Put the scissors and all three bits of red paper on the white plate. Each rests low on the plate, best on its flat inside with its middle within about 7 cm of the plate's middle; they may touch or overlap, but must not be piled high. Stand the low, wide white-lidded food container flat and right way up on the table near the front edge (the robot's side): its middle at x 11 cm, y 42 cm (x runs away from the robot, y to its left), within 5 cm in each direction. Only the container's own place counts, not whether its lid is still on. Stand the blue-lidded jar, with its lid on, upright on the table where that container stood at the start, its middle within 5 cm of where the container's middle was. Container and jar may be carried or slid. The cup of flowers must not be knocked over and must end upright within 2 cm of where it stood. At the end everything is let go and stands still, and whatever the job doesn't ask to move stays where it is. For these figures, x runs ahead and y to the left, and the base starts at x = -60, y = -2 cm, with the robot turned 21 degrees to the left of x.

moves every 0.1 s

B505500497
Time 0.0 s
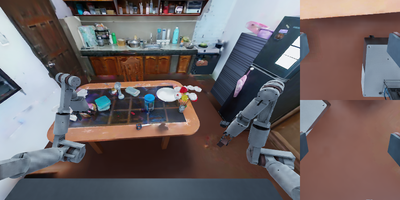C542 R600632316501600499572500569079e631628296 L399644352499600499600501502079e396631300 E500543

B510500492
B515500487
B518500486
B519500484
B519500484
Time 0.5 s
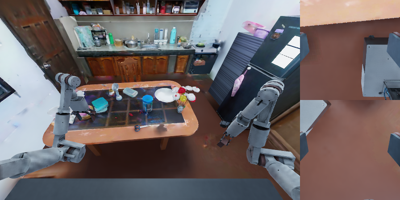C543 R601634312501600499573500569079e631630292 L400646351499600499600501501079e396632298 E500543

B519500484
B519499484
B520499484
B520499483
B520499483
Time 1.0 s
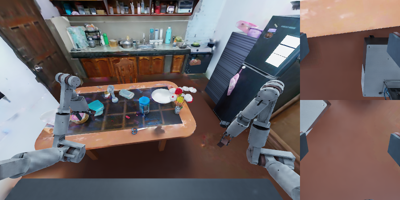C543 R598630312501600499573500569079e628626292 L397642352499600499600501501079e393629298 E500543

B520499483
B519499484
B519499484
B519499484
B520499484
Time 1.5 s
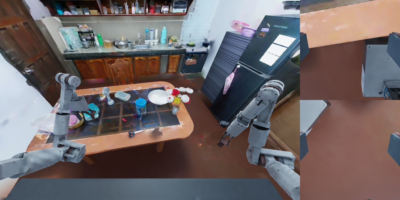C542 R598632315501600499573500568079e629629294 L398644356499600499600501500079e393631303 E500543

B520499484
B520499483
B520499483
B519499483
B519499484
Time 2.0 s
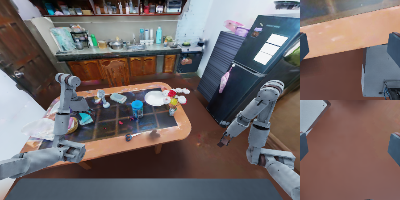C542 R597633315501600499573500568079e628629295 L397645355499600499600501501079e393631302 E500543

B519499484
B520499484
B520499484
B520499483
B520499483
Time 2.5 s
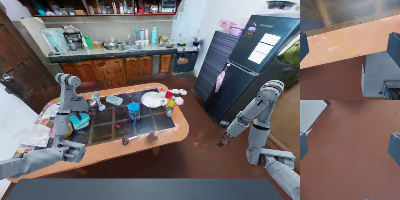C543 R599634312501600499573500568079e629631291 L398646353499600499600501500079e394633300 E500543

B519499483
B519499483
B519499484
B520499484
B520499484
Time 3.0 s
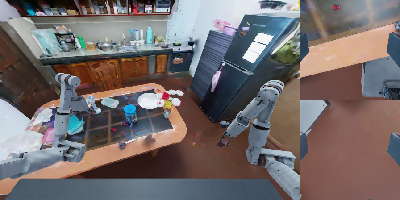C543 R599633312501600499574500568079e629629291 L399645353499600499600501500079e394632300 E500543

B520499484
B520499484
B520499484
B520499484
B520499483
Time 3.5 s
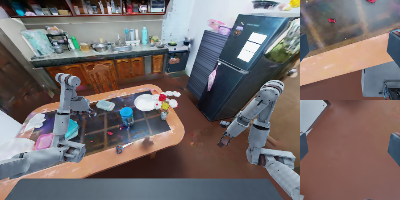C543 R601634311501600499574500567079e631630290 L400646354499600499600501499079e396632301 E500543

B519499483
B519499483
B519499483
B520499484
B520500484
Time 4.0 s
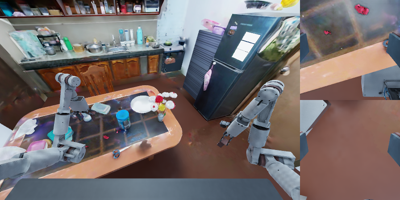C543 R598633313501600499573500568079e629629293 L398645355499600499600501500079e393632301 E500543

B520500484
B520500484
B520499484
B520499483
B520499483
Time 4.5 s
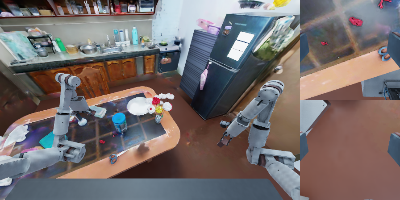C542 R605632314501600499573500569079e636628294 L404644354499600499600501501079e401631301 E500543

B520499483
B519499483
B519499484
B519499484
B520499484
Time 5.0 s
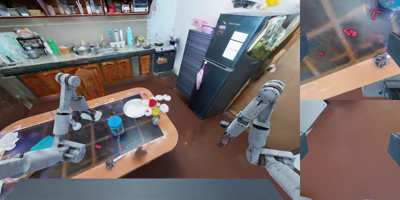C543 R601637311501600499573500569079e632634291 L400649350499600499600501501079e397636297 E500543

B520499484
B520500484
B520500484
B520500483
B520499483
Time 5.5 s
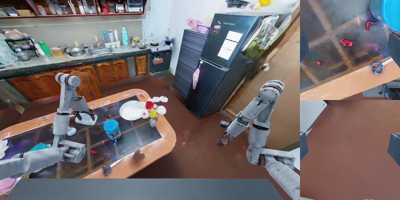C542 R601632314501600499573500568079e631629294 L400645354499600499600501501079e396631301 E500543

B520499483
B520499483
B519499484
B519500484
B519500484
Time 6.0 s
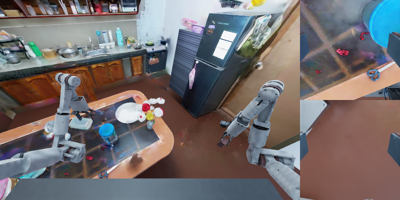C543 R598635315501600499573500569079e629631294 L397647354499600499600501501079e393634301 E500543

B520500484
B520499483
B515499488
B510499492
B505500496
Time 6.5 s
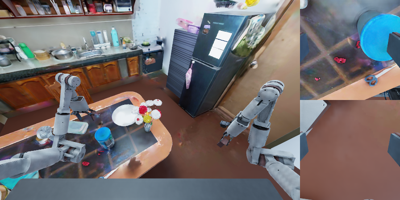C543 R597634312501600499573500569079e627631292 L396646352499600499600501501079e392633298 E500543

hold
hold
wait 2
L496504488500497499500
L492507477499494499500
L489519472498485498500
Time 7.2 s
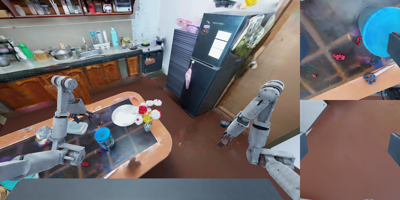C543 R597634312501600499573500569079e627631292 L393649345500600498600500509079e393636294 E500543

L487530470497476496500
L488534471495473495487
L488535474495472495487
L489536476494472496480
L490535477494473497488e523513477
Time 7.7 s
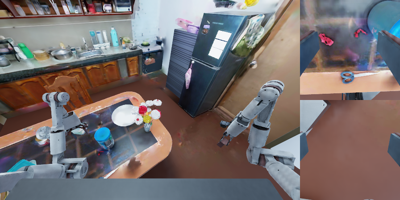C543 R597634312501600499573500569079e627631292 L387666332510599493582496558059e399646279 E500543

L491536477494473497485e525511479
L493538476493472497491
L493540476492472498494
L493542475491472498500
L497543470497474500500
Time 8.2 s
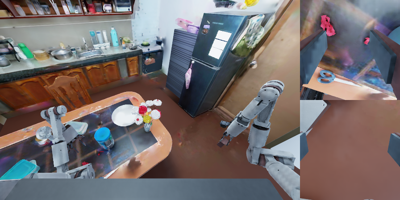C543 R597634312501600499573500569079e627631292 L383687320519598489541503591047e410651267 E500543

L500543465502476503500
L503538467503484503500
L505532473503492503500
L505525480501496501500e504506461
L505521483e495505468
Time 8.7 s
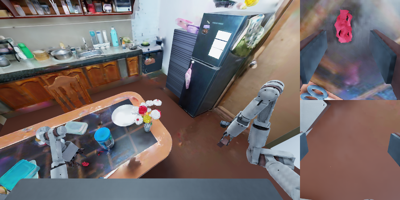C543 R597634312501600499573500569079e627631292 L385705306516599497519500598047e421655245 E500543

L500511491
L501502497
hold
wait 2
L503508501501499501500
L506515502
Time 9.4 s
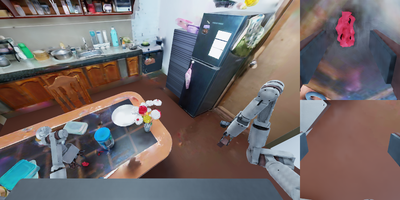C543 R597634312501600499573500569079e627631292 L385708306515599498519499598047e421655241 E500543

L506517501
L502517500e489503485
L500510499500500500460e488503487
L499503498500500501460
L500501499500500500467
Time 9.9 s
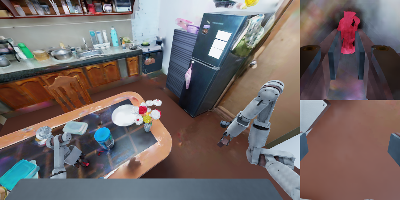C543 R597634312501600499573500569079e627631292 L386714305515599498518499598014e419656237 E500543

L500500500500500500486
L500500500500500500489
L500500500500500500489
L500500499500500500489
L500490504
L499480509500501500490
L500473520502505500490
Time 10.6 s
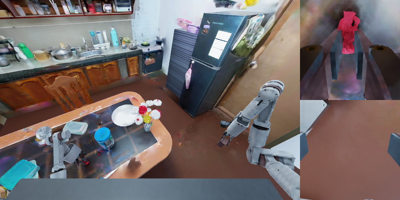C543 R597634312501600499573500569079e627631292 L387708308516599497520499598013e418656240 E500543

L500471527503508501490e478501523
L499483518502505501490e483501513
L498496505
hold
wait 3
L502493514500505499490
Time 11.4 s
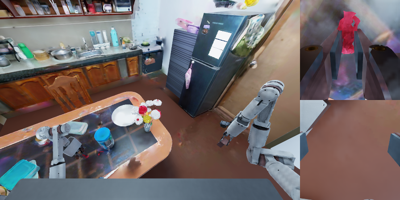C543 R597634312501600499573500569079e627631292 L386702314515599498527498596013e412656247 E500543

L503486528501511499490
L502483545503517501490
L502481555505521502490
L505481560506523502490
L507483560505524502490
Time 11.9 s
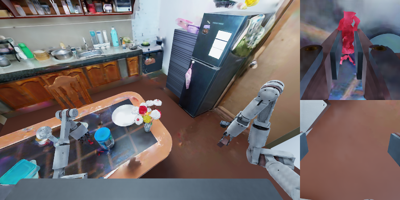C543 R597634312501600499573500569079e627631292 L389693340513599500561492579013e402652266 E500543

L514485559505525502490
L519486558505526503490
L525487554505525503490
L531488553505525503490
L535489550505524503490
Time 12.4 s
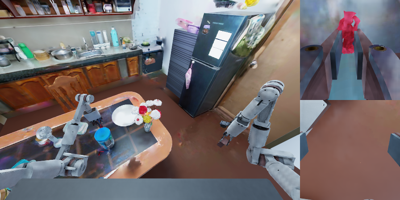C543 R597634312501600499573500569079e627631292 L402687370509600504591490540013e396641287 E500543

L538490547505523504490
L540492547504523504490
L541494547504523504490
L542497547504522504490
L541500546503521504490
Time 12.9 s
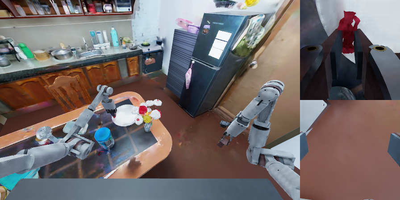C543 R597634312501600499573500569079e627631292 L423685396504600509600496497013e402628305 E500543

L535509539502518504490
L529517533502514503490
L519519521502508501490
L511520510500503501490
L505518505
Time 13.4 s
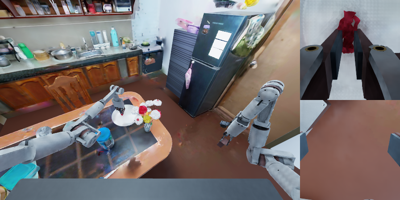C543 R597634312501600499573500569079e627631292 L434695408503599511598500479012e409616315 E500543

L503514503
L502507501e497499501
Le495501500
hold
hold
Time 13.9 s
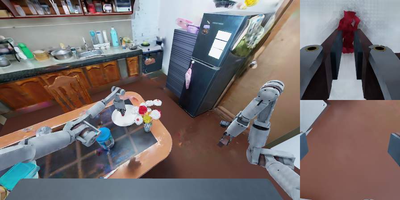C543 R597634312501600499573500569079e627631292 L435698408503599510598500479012e410614316 E500543

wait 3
L500500500501500500521
L500500500501500500521
L500499501500500500517
hold
hold
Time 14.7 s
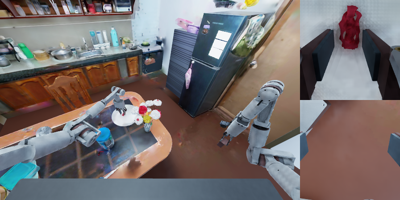C543 R597634312501600499573500569079e627631292 L435697409502599511598500479032e409615316 E500543

hold
hold
L498489497
L496477495
L488473485499494498500
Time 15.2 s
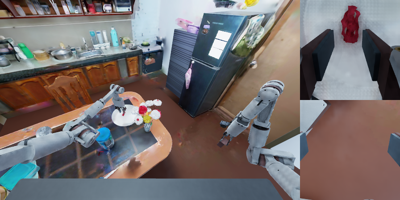C543 R597634312501600499573500569079e627631292 L434690407503599511598500480032e407617314 E500543

L480469476499489496500
L471480464498483495500
L464491455497478494500
L461499451496476494500
L462502450496476494500
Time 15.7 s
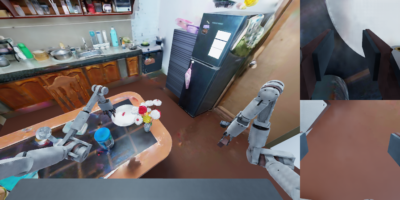C543 R597634312501600499573500569079e627631292 L419681388509599508599490514032e398632301 E500543

L463504450496476494500
L462506450495476494500
L462508449494476494500
L463509449494476494500
L464509450494477495500
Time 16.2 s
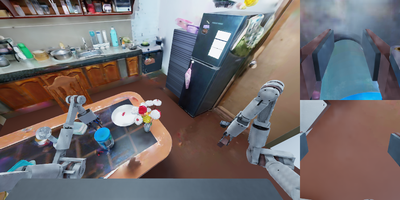C543 R597634312501600499573500569079e627631292 L399684360517598505580484558032e395645281 E500543

L464510449494477496500
L465510448494477496500
L466510447493478496500
L467511447493479496500
L467511447493479496500
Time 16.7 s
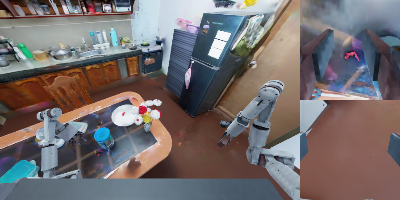C543 R597634312501600499573500569079e627631292 L378689329524597501544489589032e395652263 E500543

L468512447492479496505
L468513446492479496505
L470513446493479498500
L472513444494479500500
L477515443497481503500
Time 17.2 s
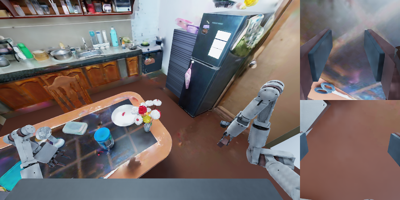C543 R597634312501600499573500569079e627631292 L363696300528596500506499600036e398655248 E500543

L483517445499483506500e529505465
L492519456499488505500e531503472
L500520467500492503500
L502519476499496502500
L504518482
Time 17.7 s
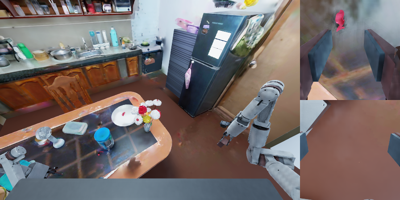C543 R597634312501600499573500569079e627631292 L360706281520598503489500599036e410656234 E500543

L503510491
L501503497
hold
hold
L500506497501501499500
L499513494501503499500
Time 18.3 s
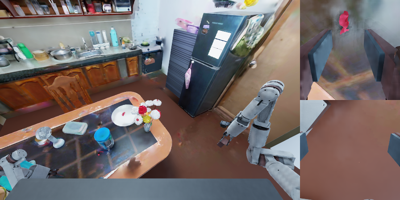C543 R597634312501600499573500569079e627631292 L360709280521598503490499600036e411656231 E500543

L499515495
L500514498
L500508499500500500464
L501502499500500500464
L500501500500500500477
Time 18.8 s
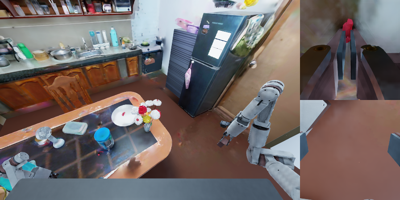C543 R597634312501600499573500569079e627631292 L360713279521598503491499600004e412656229 E500543

hold
hold
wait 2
L500494502
L500488505
L500481512500503499500
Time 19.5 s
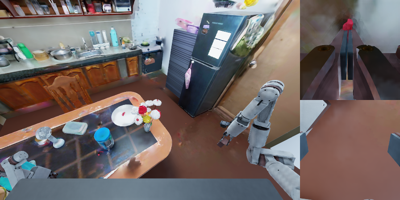C543 R597634312501600499573500569079e627631292 L360710280522598502492500600001e411656231 E500543

L502477519500505499500e492501525
L502481523501506499500e495500527
L505485524502506498500
L503492514501504499500
L501498504
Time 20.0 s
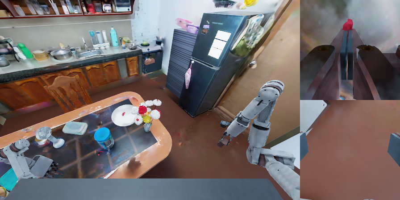C543 R597634312501600499573500569079e627631292 L362702289524597502501498600001e407656241 E500543

hold
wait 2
L504496513501504500500
L508492527503509500500
L515488542505514500500
L520486551506518500500
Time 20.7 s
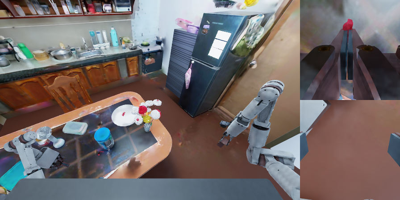C543 R597634312501600499573500569079e627631292 L365699299524597502513495599001e405656245 E500543

L523486555507521501500
L525486556508521502500e503495530
L527487555508521503500e505495529
L528488555508521504500
L528490555508521504500
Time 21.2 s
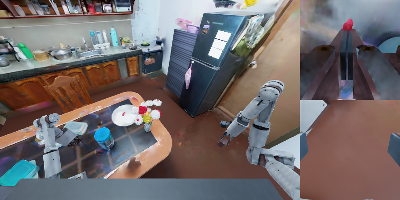C543 R597634312501600499573500569079e627631292 L380692331521597507555482582001e404653261 E500543

L528491554507521504500
L529491554507521505500
L531490553507521505500
L532491552506520505500
L533491551506520505500
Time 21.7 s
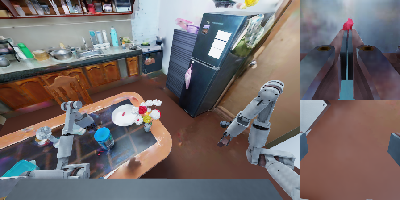C543 R597634312501600499573500569079e627631292 L396688360516598512584480551001e402648276 E500543

L536491551506520505500
L536492549506519506500
L538494549506519506500
L538495549505519506500
L538496547505519506500
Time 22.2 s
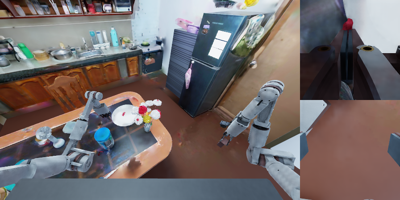C543 R597634312501600499573500569079e627631292 L416685387511598518598486515001e403638292 E500543

L539497548505519506500
L539500548504518506500
L539502548504518507500
L533510540503514506500
L529517534503511504500
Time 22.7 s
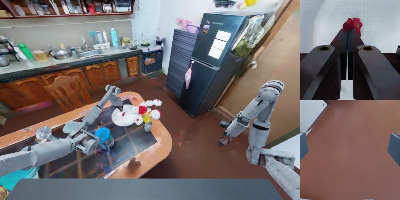C543 R597634312501600499573500569079e627631292 L435688412507597523599497483001e409624309 E500543

L519517522502506502500e504480517
L510516513501502501500e500486512
L504515507
L504513504
L502507502
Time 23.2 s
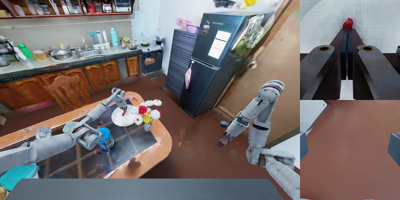C543 R597634312501600499573500569079e627631292 L439696417506597524598499479001e411618314 E500543

hold
hold
hold
L500500500500501500522
L500500500500501500522
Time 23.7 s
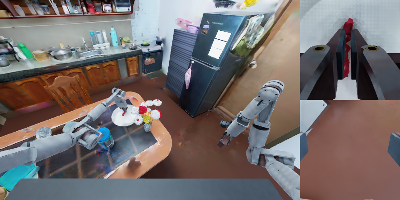C543 R597634312501600499573500569079e627631292 L440697417506597523598499479013e412618314 E500543

L500500500500500500516
hold
hold
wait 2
L500489497
L500477495
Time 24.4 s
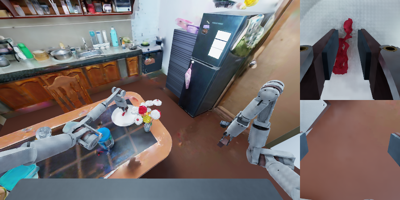C543 R597634312501600499573500569079e627631292 L440695416506597523598499478022e411618313 E500543

L500470484499504502500
L499468473498507503500
L500476460497510503500
L498487446496513505500e480524480
L499495440495515506506e480524478
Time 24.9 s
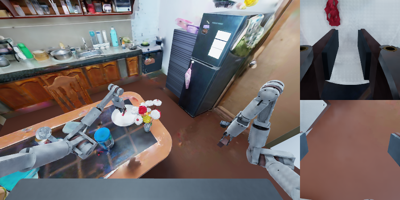C543 R597634312501600499573500569079e627631292 L439680396503599517592504461022e405627306 E500543

L499497440495516506506
L501502438494514507507
L502505438493514508500
L505507438492514508506
L505508439492512508500
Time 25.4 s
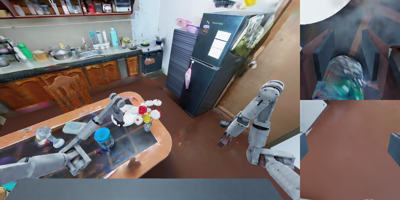C543 R597634312501600499573500569079e627631292 L440681362491600504577509437032e401637295 E500543

L505509438492511507506
L505510438492511507500
L503511438491509506505
L500512439491508506500
L494516440491504504505
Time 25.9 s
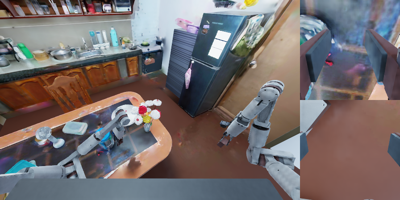C543 R597634312501600499573500569079e627631292 L441686333480598492565507425038e402645285 E500543

L490517441491501503500
L486518441493500502500
L484519443496499500500
L481521444498498498500
L480523446499498497500
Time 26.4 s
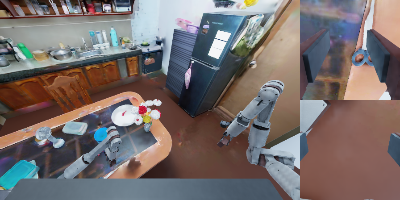C543 R597634312501600499573500569079e627631292 L433697300479596482566500425041e393654261 E500543

L483523457e479509451
L487521470500499499500e486505461
L492519478
L492517484
L496509492
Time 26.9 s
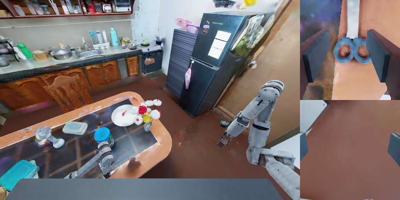C543 R597634312501600499573500569079e627631292 L428706288481597482567500426041e385656244 E500543

L499502497
hold
hold
L501507500500502500500
L502514499
L501516498500502500500
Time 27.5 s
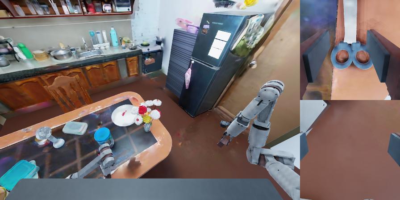C543 R597634312501600499573500569079e627631292 L428710287481597483566500425041e384656243 E500543

L500515499
L499508499500500501460e504502493
L499502500500500501460e506502494
L501501499500500500472
L500501499500500500488
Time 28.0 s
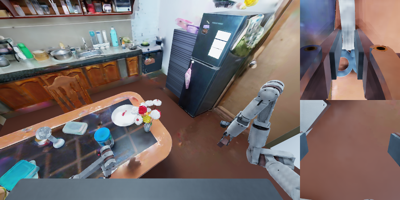C543 R597634312501600499573500569079e627631292 L428713287480597483565500424013e384656241 E500543

L500500500500500500488
L500500500500500500488
L502490504
L504479508
L508474518501497500490
L511471525502495499490
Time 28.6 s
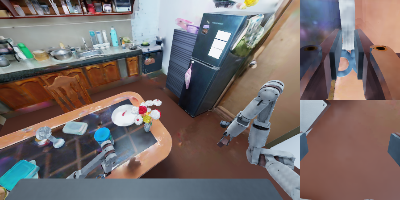C543 R597634312501600499573500569079e627631292 L430705291480596483567501426013e389657246 E500543

L508484516501497499490
L503496505e508501501
Le504501497
hold
hold
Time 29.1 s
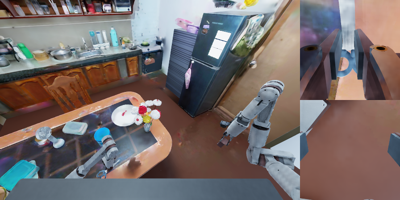C543 R597634312501600499573500569079e627631292 L431702294481597483568501427013e394657250 E500543

hold
L505493512501497500490
L510486524502494500490
L516479541505490499490
L520476550506487499490
L521476557506485497490
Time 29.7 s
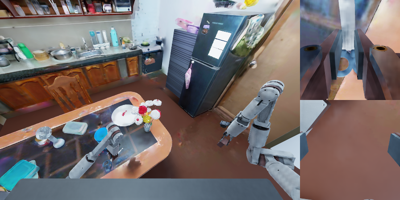C543 R597634312501600499573500569079e627631292 L438693312485598486580504440013e404654262 E500543

L520478559507485496490
L514480560507484495490
L513483561506483494490
L506486561504484493490
L502487563504486492490
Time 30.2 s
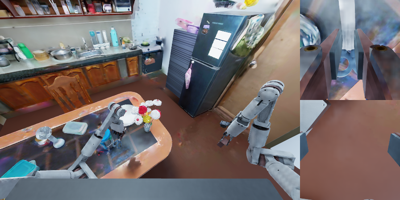C543 R597634312501600499573500569079e627631292 L445685344499600494594499467013e414646281 E500543

L496488564504488492490e490478539
L492490562503491493490e483477539
L489492563503494496490
L492494564503497497490
L496498562502499501490
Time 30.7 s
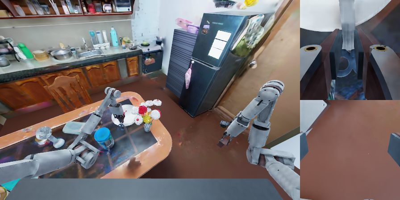C543 R597634312501600499573500569079e627631292 L442681378508600500597492478013e410632300 E500543

L500499564502500504490
L504508553502500505490
L506516544502499505490e508460531
L505520528501500504490e505470522
L500518516
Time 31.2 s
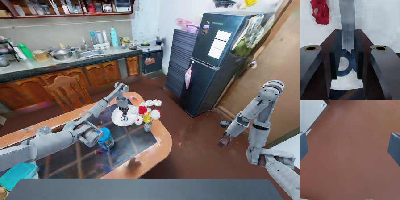C543 R597634312501600499573500569079e627631292 L444688401501600503598499478013e414614316 E500543

L501516508
L501514504
L501508502
hold
hold
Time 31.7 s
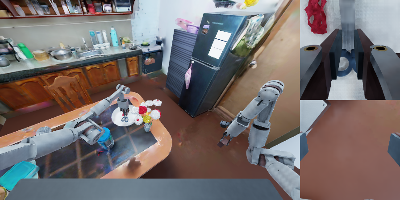C543 R597634312501600499573500569079e627631292 L444693403501600503598500478013e415611318 E500543

hold
L500500500500500500516
L500500500500500500516
L500500500500500500513
hold
hold
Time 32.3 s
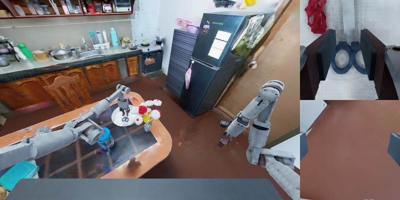C543 R597634312501600499573500569079e627631292 L444693403501600503598500478027e415612318 E500543

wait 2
L497488499
L494475499
L480470499501496500500
L467468498501493500500
L451479497502490500509
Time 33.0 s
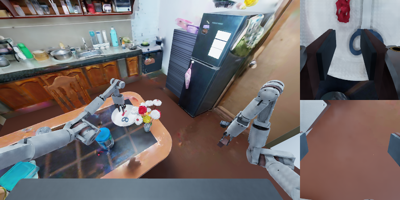C543 R597634312501600499573500569079e627631292 L434679402501600504599500485029e407614316 E500543

L439490494502487500509e459518488
L433498492502486500513e457518485
L433500493503486500509
L432504492502486500513
L433506492502486500509
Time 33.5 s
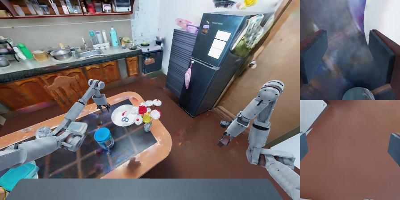C543 R597634312501600499573500569079e627631292 L399678398499600509599500511048e388622309 E500543

L433508492502486499512
L433509492502486499508
L433508492503486500512
L435509492503486499509
L433510491502485499513
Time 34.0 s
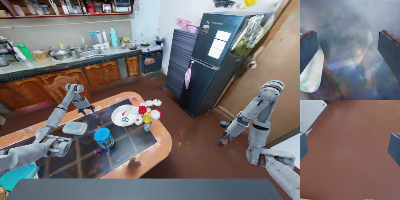C543 R597634312501600499573500569079e627631292 L364683394498599514593497536065e372625300 E500543

L433510491502486499509
L434512492502486499507
L436512492502486499500
L437514492502487498500
L437515491502488498500
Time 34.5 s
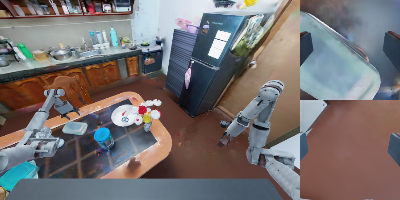C543 R597634312501600499573500569079e627631292 L330690390497599517581492558073e361623295 E500543

L449517492502490499500
L462517495502493500500
L476518497500496500500
L484519497
L492510499
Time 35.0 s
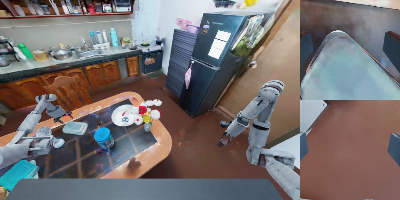C543 R597634312501600499573500569079e627631292 L314699387496598518575491566073e356620294 E500543

L498502499
hold
hold
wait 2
L500513500501499499500
L499525500
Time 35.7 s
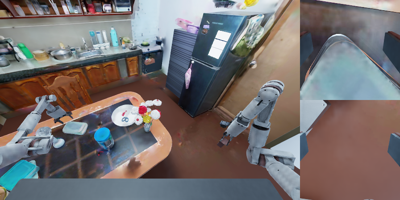C543 R597634312501600499573500569079e627631292 L313703388497598519574490566073e356620295 E500543

L499529499
L500530499
L504521495
L508512492
L512505493500502500500
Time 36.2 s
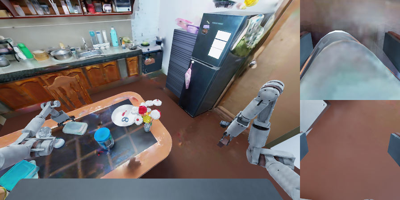C543 R597634312501600499573500569079e627631292 L315713386497598519575489565073e358622294 E500543

L516503493499505500500
L522502497498510500500
L526501500497513500500
L532501499497516500500
L537501497496519500500
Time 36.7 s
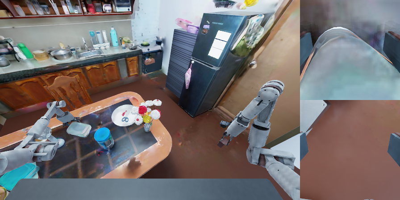C543 R597634312501600499573500569079e627631292 L329714385501599515588492547073e360626291 E500543

L536502492496519500500
L537501490496519500500
L534502485496518501500
L532502482497517501500
L531503476497516501500
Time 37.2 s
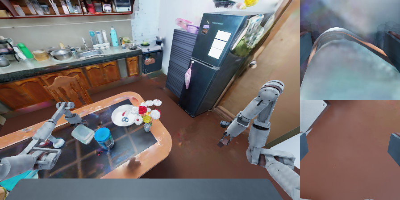C543 R597634312501600499573500569079e627631292 L347714377503600507599496514073e363632286 E500543

L529502474497515501500
L526502473498512501500
L524502471498511501500
L522503467498510501500
L520502468499507501500
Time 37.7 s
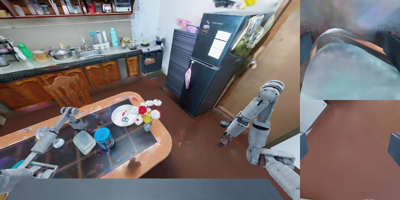C543 R597634312501600499573500569079e627631292 L360714364503600503600497494073e363639275 E500543

L519502465498506501500
L517502466498505501500
L517502465499503501500
L516502464
L515502464
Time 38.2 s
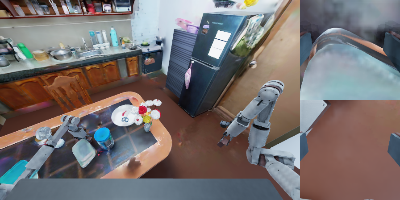C543 R597634312501600499573500569079e627631292 L370715344501600501599499487073e365646257 E500543

L515501464
L514501465499499500500
L513502466499497500500e512510470
L510502474e512508476
L509502479500498500500
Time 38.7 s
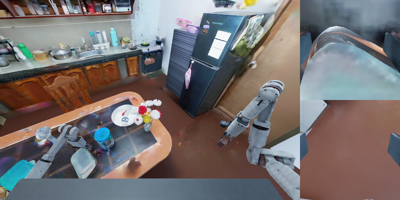C543 R597634312501600499573500569079e627631292 L376715328501600500599499489073e368650243 E500543

L504501489
L501501497
hold
hold
L499489506499501500500
L499478513499503500500
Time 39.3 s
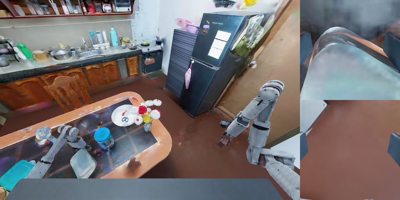C543 R597634312501600499573500569079e627631292 L377712327501600499599499489073e368650244 E500543

L498459512498510502500
L496444506495515503500
L499439501494515504500
L503436496494515505500
L513437497494509508500
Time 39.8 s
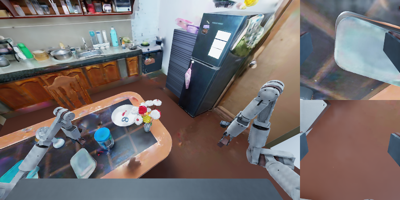C543 R597634312501600499573500569079e627631292 L377682326491599487594504465073e365644263 E500543

L522441499495501511500e530494551
L536449501499492513495e551499549
L549455504503485515495
L553467504508481513495
L556475503511479512500
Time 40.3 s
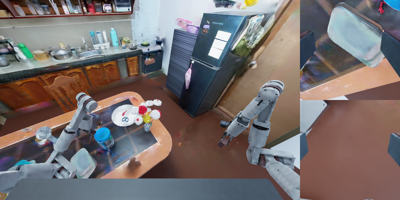C543 R597634312501600499573500569079e627631292 L395659327471595485595527487069e387643285 E500543

L555487499513479509500
L554495499517480507500
L547505496518480507500
L546512494519481506500
L541521493520483505495
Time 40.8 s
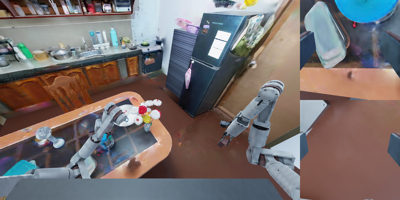C543 R597634312501600499573500569079e627631292 L424659325459591503583537542067e413647280 E500543

L535528493520484504495
L527535493521486504500
L521539496522487504500
L514545496521489505500
L510548498522489506500e500513451
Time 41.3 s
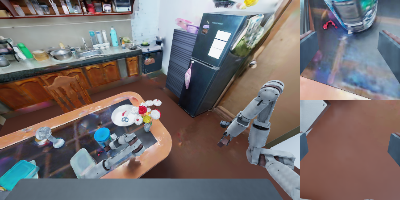C543 R597634312501600499573500569079e627631292 L436679325447580528565517574064e417654260 E500543

L504551501521490507500e502510454
L500554505520491507500
L494546508514494506500
L489538509509496504500
L488527510505498502500e501501489
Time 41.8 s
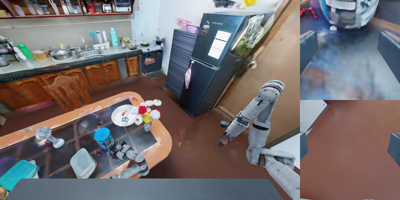C543 R597634312501600499573500569079e627631292 L435702329436565541554499584064e416657247 E500543

L488520508502499502500e502501490
L493511502
L498502501
hold
hold
L492503506
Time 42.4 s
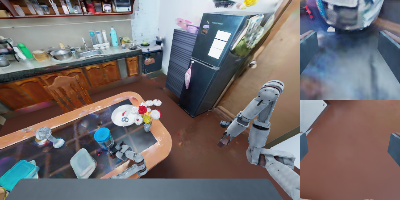C543 R597634312501600499573500569079e627631292 L432707331435563542553499585064e416657245 E500543

L483506511499501500500
L480505511
L482502511
L483501510
L483500509e494500499
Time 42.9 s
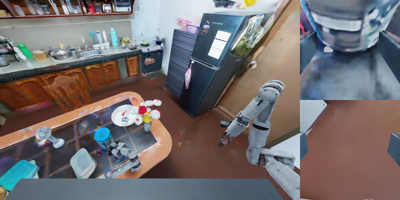C543 R597634312501600499573500569079e627631292 L423709337435564542554500584064e409658247 E500543

L481500510500499500500e494500500
L476500511
L472499514500498500500
L469500515
L468500515500498501500
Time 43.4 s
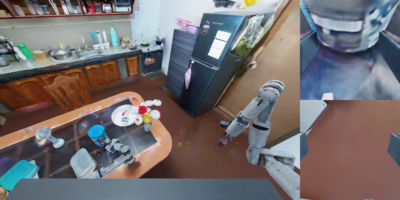C543 R597634312501600499573500569079e627631292 L409709343434564540551500586064e402657248 E500543

L468499514
L469499515500499500500
L467500515501498500500
L467499514
L468499513500498500500
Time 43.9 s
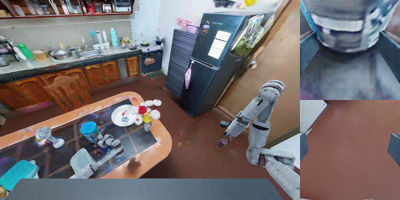C543 R597634312501600499573500569079e627631292 L392709351433564538549500587064e393656252 E500543

L468499513
L468499514500498501500
L468500513
L467499513500498500500
L466499512
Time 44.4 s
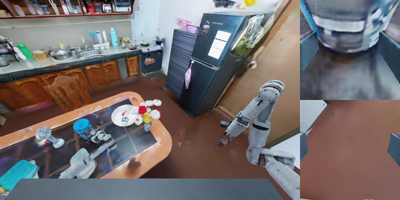C543 R597634312501600499573500569079e627631292 L375709358432564536546500589064e384654255 E500543

L466499513
L466499513500498500500
L467499512
L467499512500498500500
L465500511
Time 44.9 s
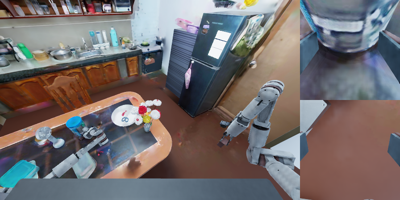C543 R597634312501600499573500569079e627631292 L359709363431564534544500590064e377651258 E500543

L468499511501498501500
L469499510
L476499508
L483499505
L492500503
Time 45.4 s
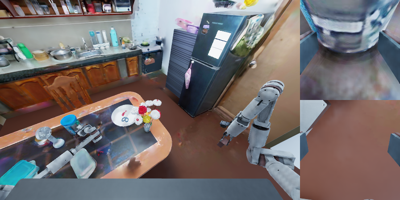C543 R597634312501600499573500569079e627631292 L345709368430563533543499590064e371649260 E500543

L498500501
hold
hold
L510495495499500500500
L520491490498500500500
L531489484492506499500
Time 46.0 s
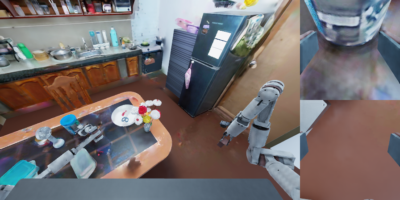C543 R597634312501600499573500569079e627631292 L348706367430564532542501591064e372649261 E500543

L538487479486511498500
L534489481483514497494
L531492482481516496494
L526493483482517497492
L525493485483518497495
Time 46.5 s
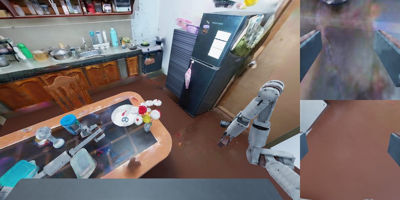C543 R597634312501600499573500569079e627631292 L368701354443578526569527567055e369648260 E500543

L524494486483519496494
L522494486483519495500
L520495486485519496495
L520495488486520496500
L520496487486521495500
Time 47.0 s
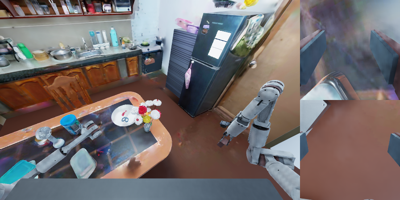C543 R597634312501600499573500569079e627631292 L380699346459590518590535526048e363644263 E500543

L519495487487521494500
L519496486487521494500
L519496487488522494500
L519497487490522493500e491494501
L519499485490522493500e491495500
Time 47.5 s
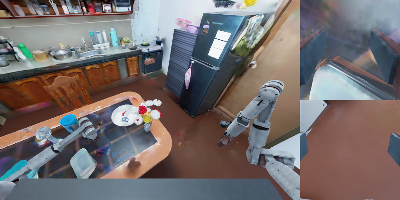C543 R597634312501600499573500569079e627631292 L391697339477597510595524478048e356640265 E500543

L519500485491522493500
L519501485492522492500
L519504484493522492500
L519506483493523492500
L517515482495518493500
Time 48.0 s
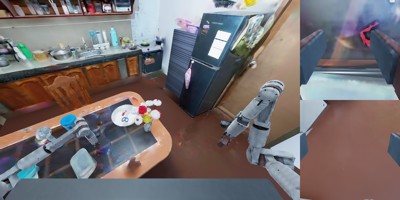C543 R597634312501600499573500569079e627631292 L402699331495600502578505438048e350636265 E500543

L513522483497513495500
L507523484498508497500
L503520490
L501512494
L501503498
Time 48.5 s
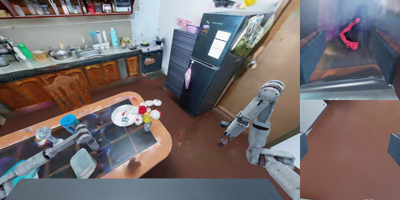C543 R597634312501600499573500569079e627631292 L405708325499600500572500431048e348637260 E500543

hold
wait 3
L499506499499502500500
L498513498499504500500
L498515499
L499515499
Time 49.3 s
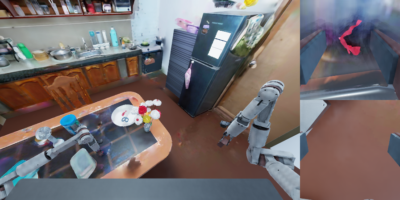C543 R597634312501600499573500569079e627631292 L405712325500600500570500428048e348637260 E500543

L500508499500500500460
L500502499500500500460
L500500500500500499465
L499500501500500500484
L499500500500500500488
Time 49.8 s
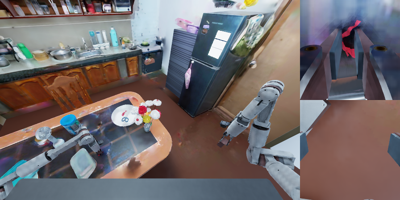C543 R597634312501600499573500569079e627631292 L405714325500600499570499428013e348637260 E500543

L500500500500500500488
L499501500500500500488
L500491503
L501481506
L503474513500499500490
L505470519500497500490
L504482513
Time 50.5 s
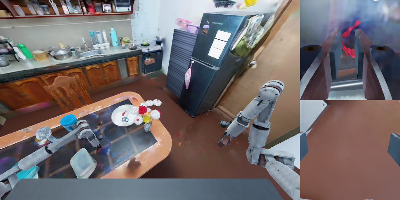C543 R597634312501600499573500569079e627631292 L405704330500600499571499430013e350636265 E500543

L502495506
hold
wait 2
L504492511501498500490
L508484523501496500490
L513479538501492500490
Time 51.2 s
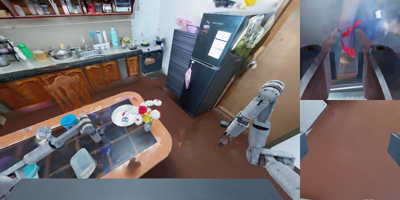C543 R597634312501600499573500569079e627631292 L408699337500600499575500433013e354635272 E500543

L517476548501489500490
L519478553501489500490
L521479556500488500490
L522481557500487500490
L522483557501487500490
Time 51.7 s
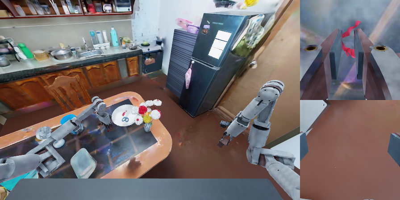C543 R597634312501600499573500569079e627631292 L418689364499600499588500452013e372630295 E500543

L521486555501488500490
L522487557500488499490
L522493556500488499490
L521498553501488500490e546470533
L517509541500491500490e540475525
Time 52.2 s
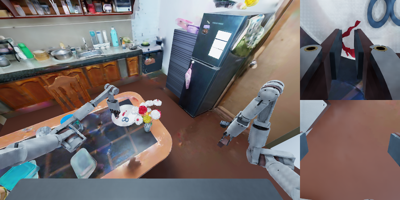C543 R597634312501600499573500569079e627631292 L428687393500600500596500473013e393618314 E500543

L513518528500494500490
L507521517500497500490
L504521508
L502516504
L500513502
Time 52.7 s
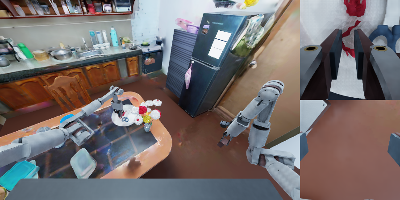C543 R597634312501600499573500569079e627631292 L431697400500600500597500478013e402612318 E500543

L501507502
L500502500
hold
hold
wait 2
L500500500500499500522
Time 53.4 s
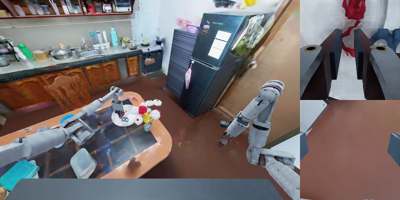C543 R597634312501600499573500569079e627631292 L432698401500600500597500478014e403612319 E500543

L500500500500499500522
L500500500500500500518
hold
hold
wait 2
L500488500
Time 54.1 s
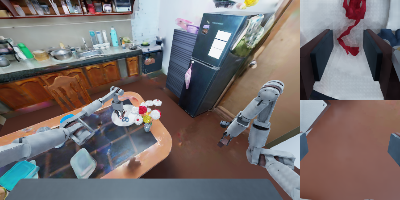C543 R597634312501600499573500569079e627631292 L431697400500600500598500478033e402612318 E500543

L500475500
L500464498500500500540
L499460495500500500540
L496474489501500500532
L495491482501500500514
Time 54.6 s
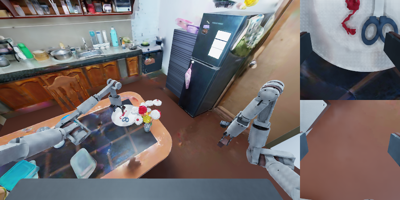C543 R597634312501600499573500569079e627631292 L431681397500600501598500478075e397613317 E500543

L494503475
L493510472
L495501477
L495490482
L498492492
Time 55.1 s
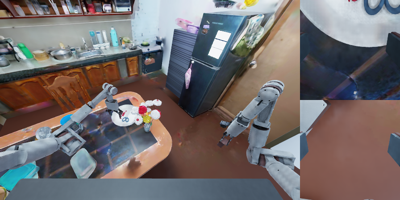C543 R597634312501600499573500569079e627631292 L428680385500600500598500478077e390622310 E500543

hold
hold
hold
hold
hold
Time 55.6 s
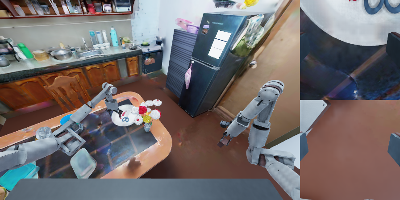C543 R597634312501600499573500569079e627631292 L427680385500600500598500478077e390622310 E500543

hold
hold
hold
hold
hold
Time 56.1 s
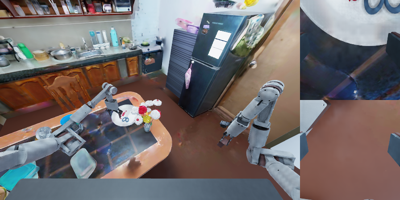C543 R597634312501600499573500569079e627631292 L427680385500600500598500478077e390622310 E500543

hold
hold
hold
hold
hold
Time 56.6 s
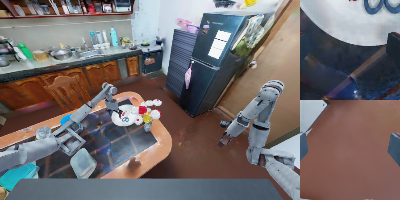C543 R597634312501600499573500569079e627631292 L427680385500600500598500478077e390622310 E500543

done
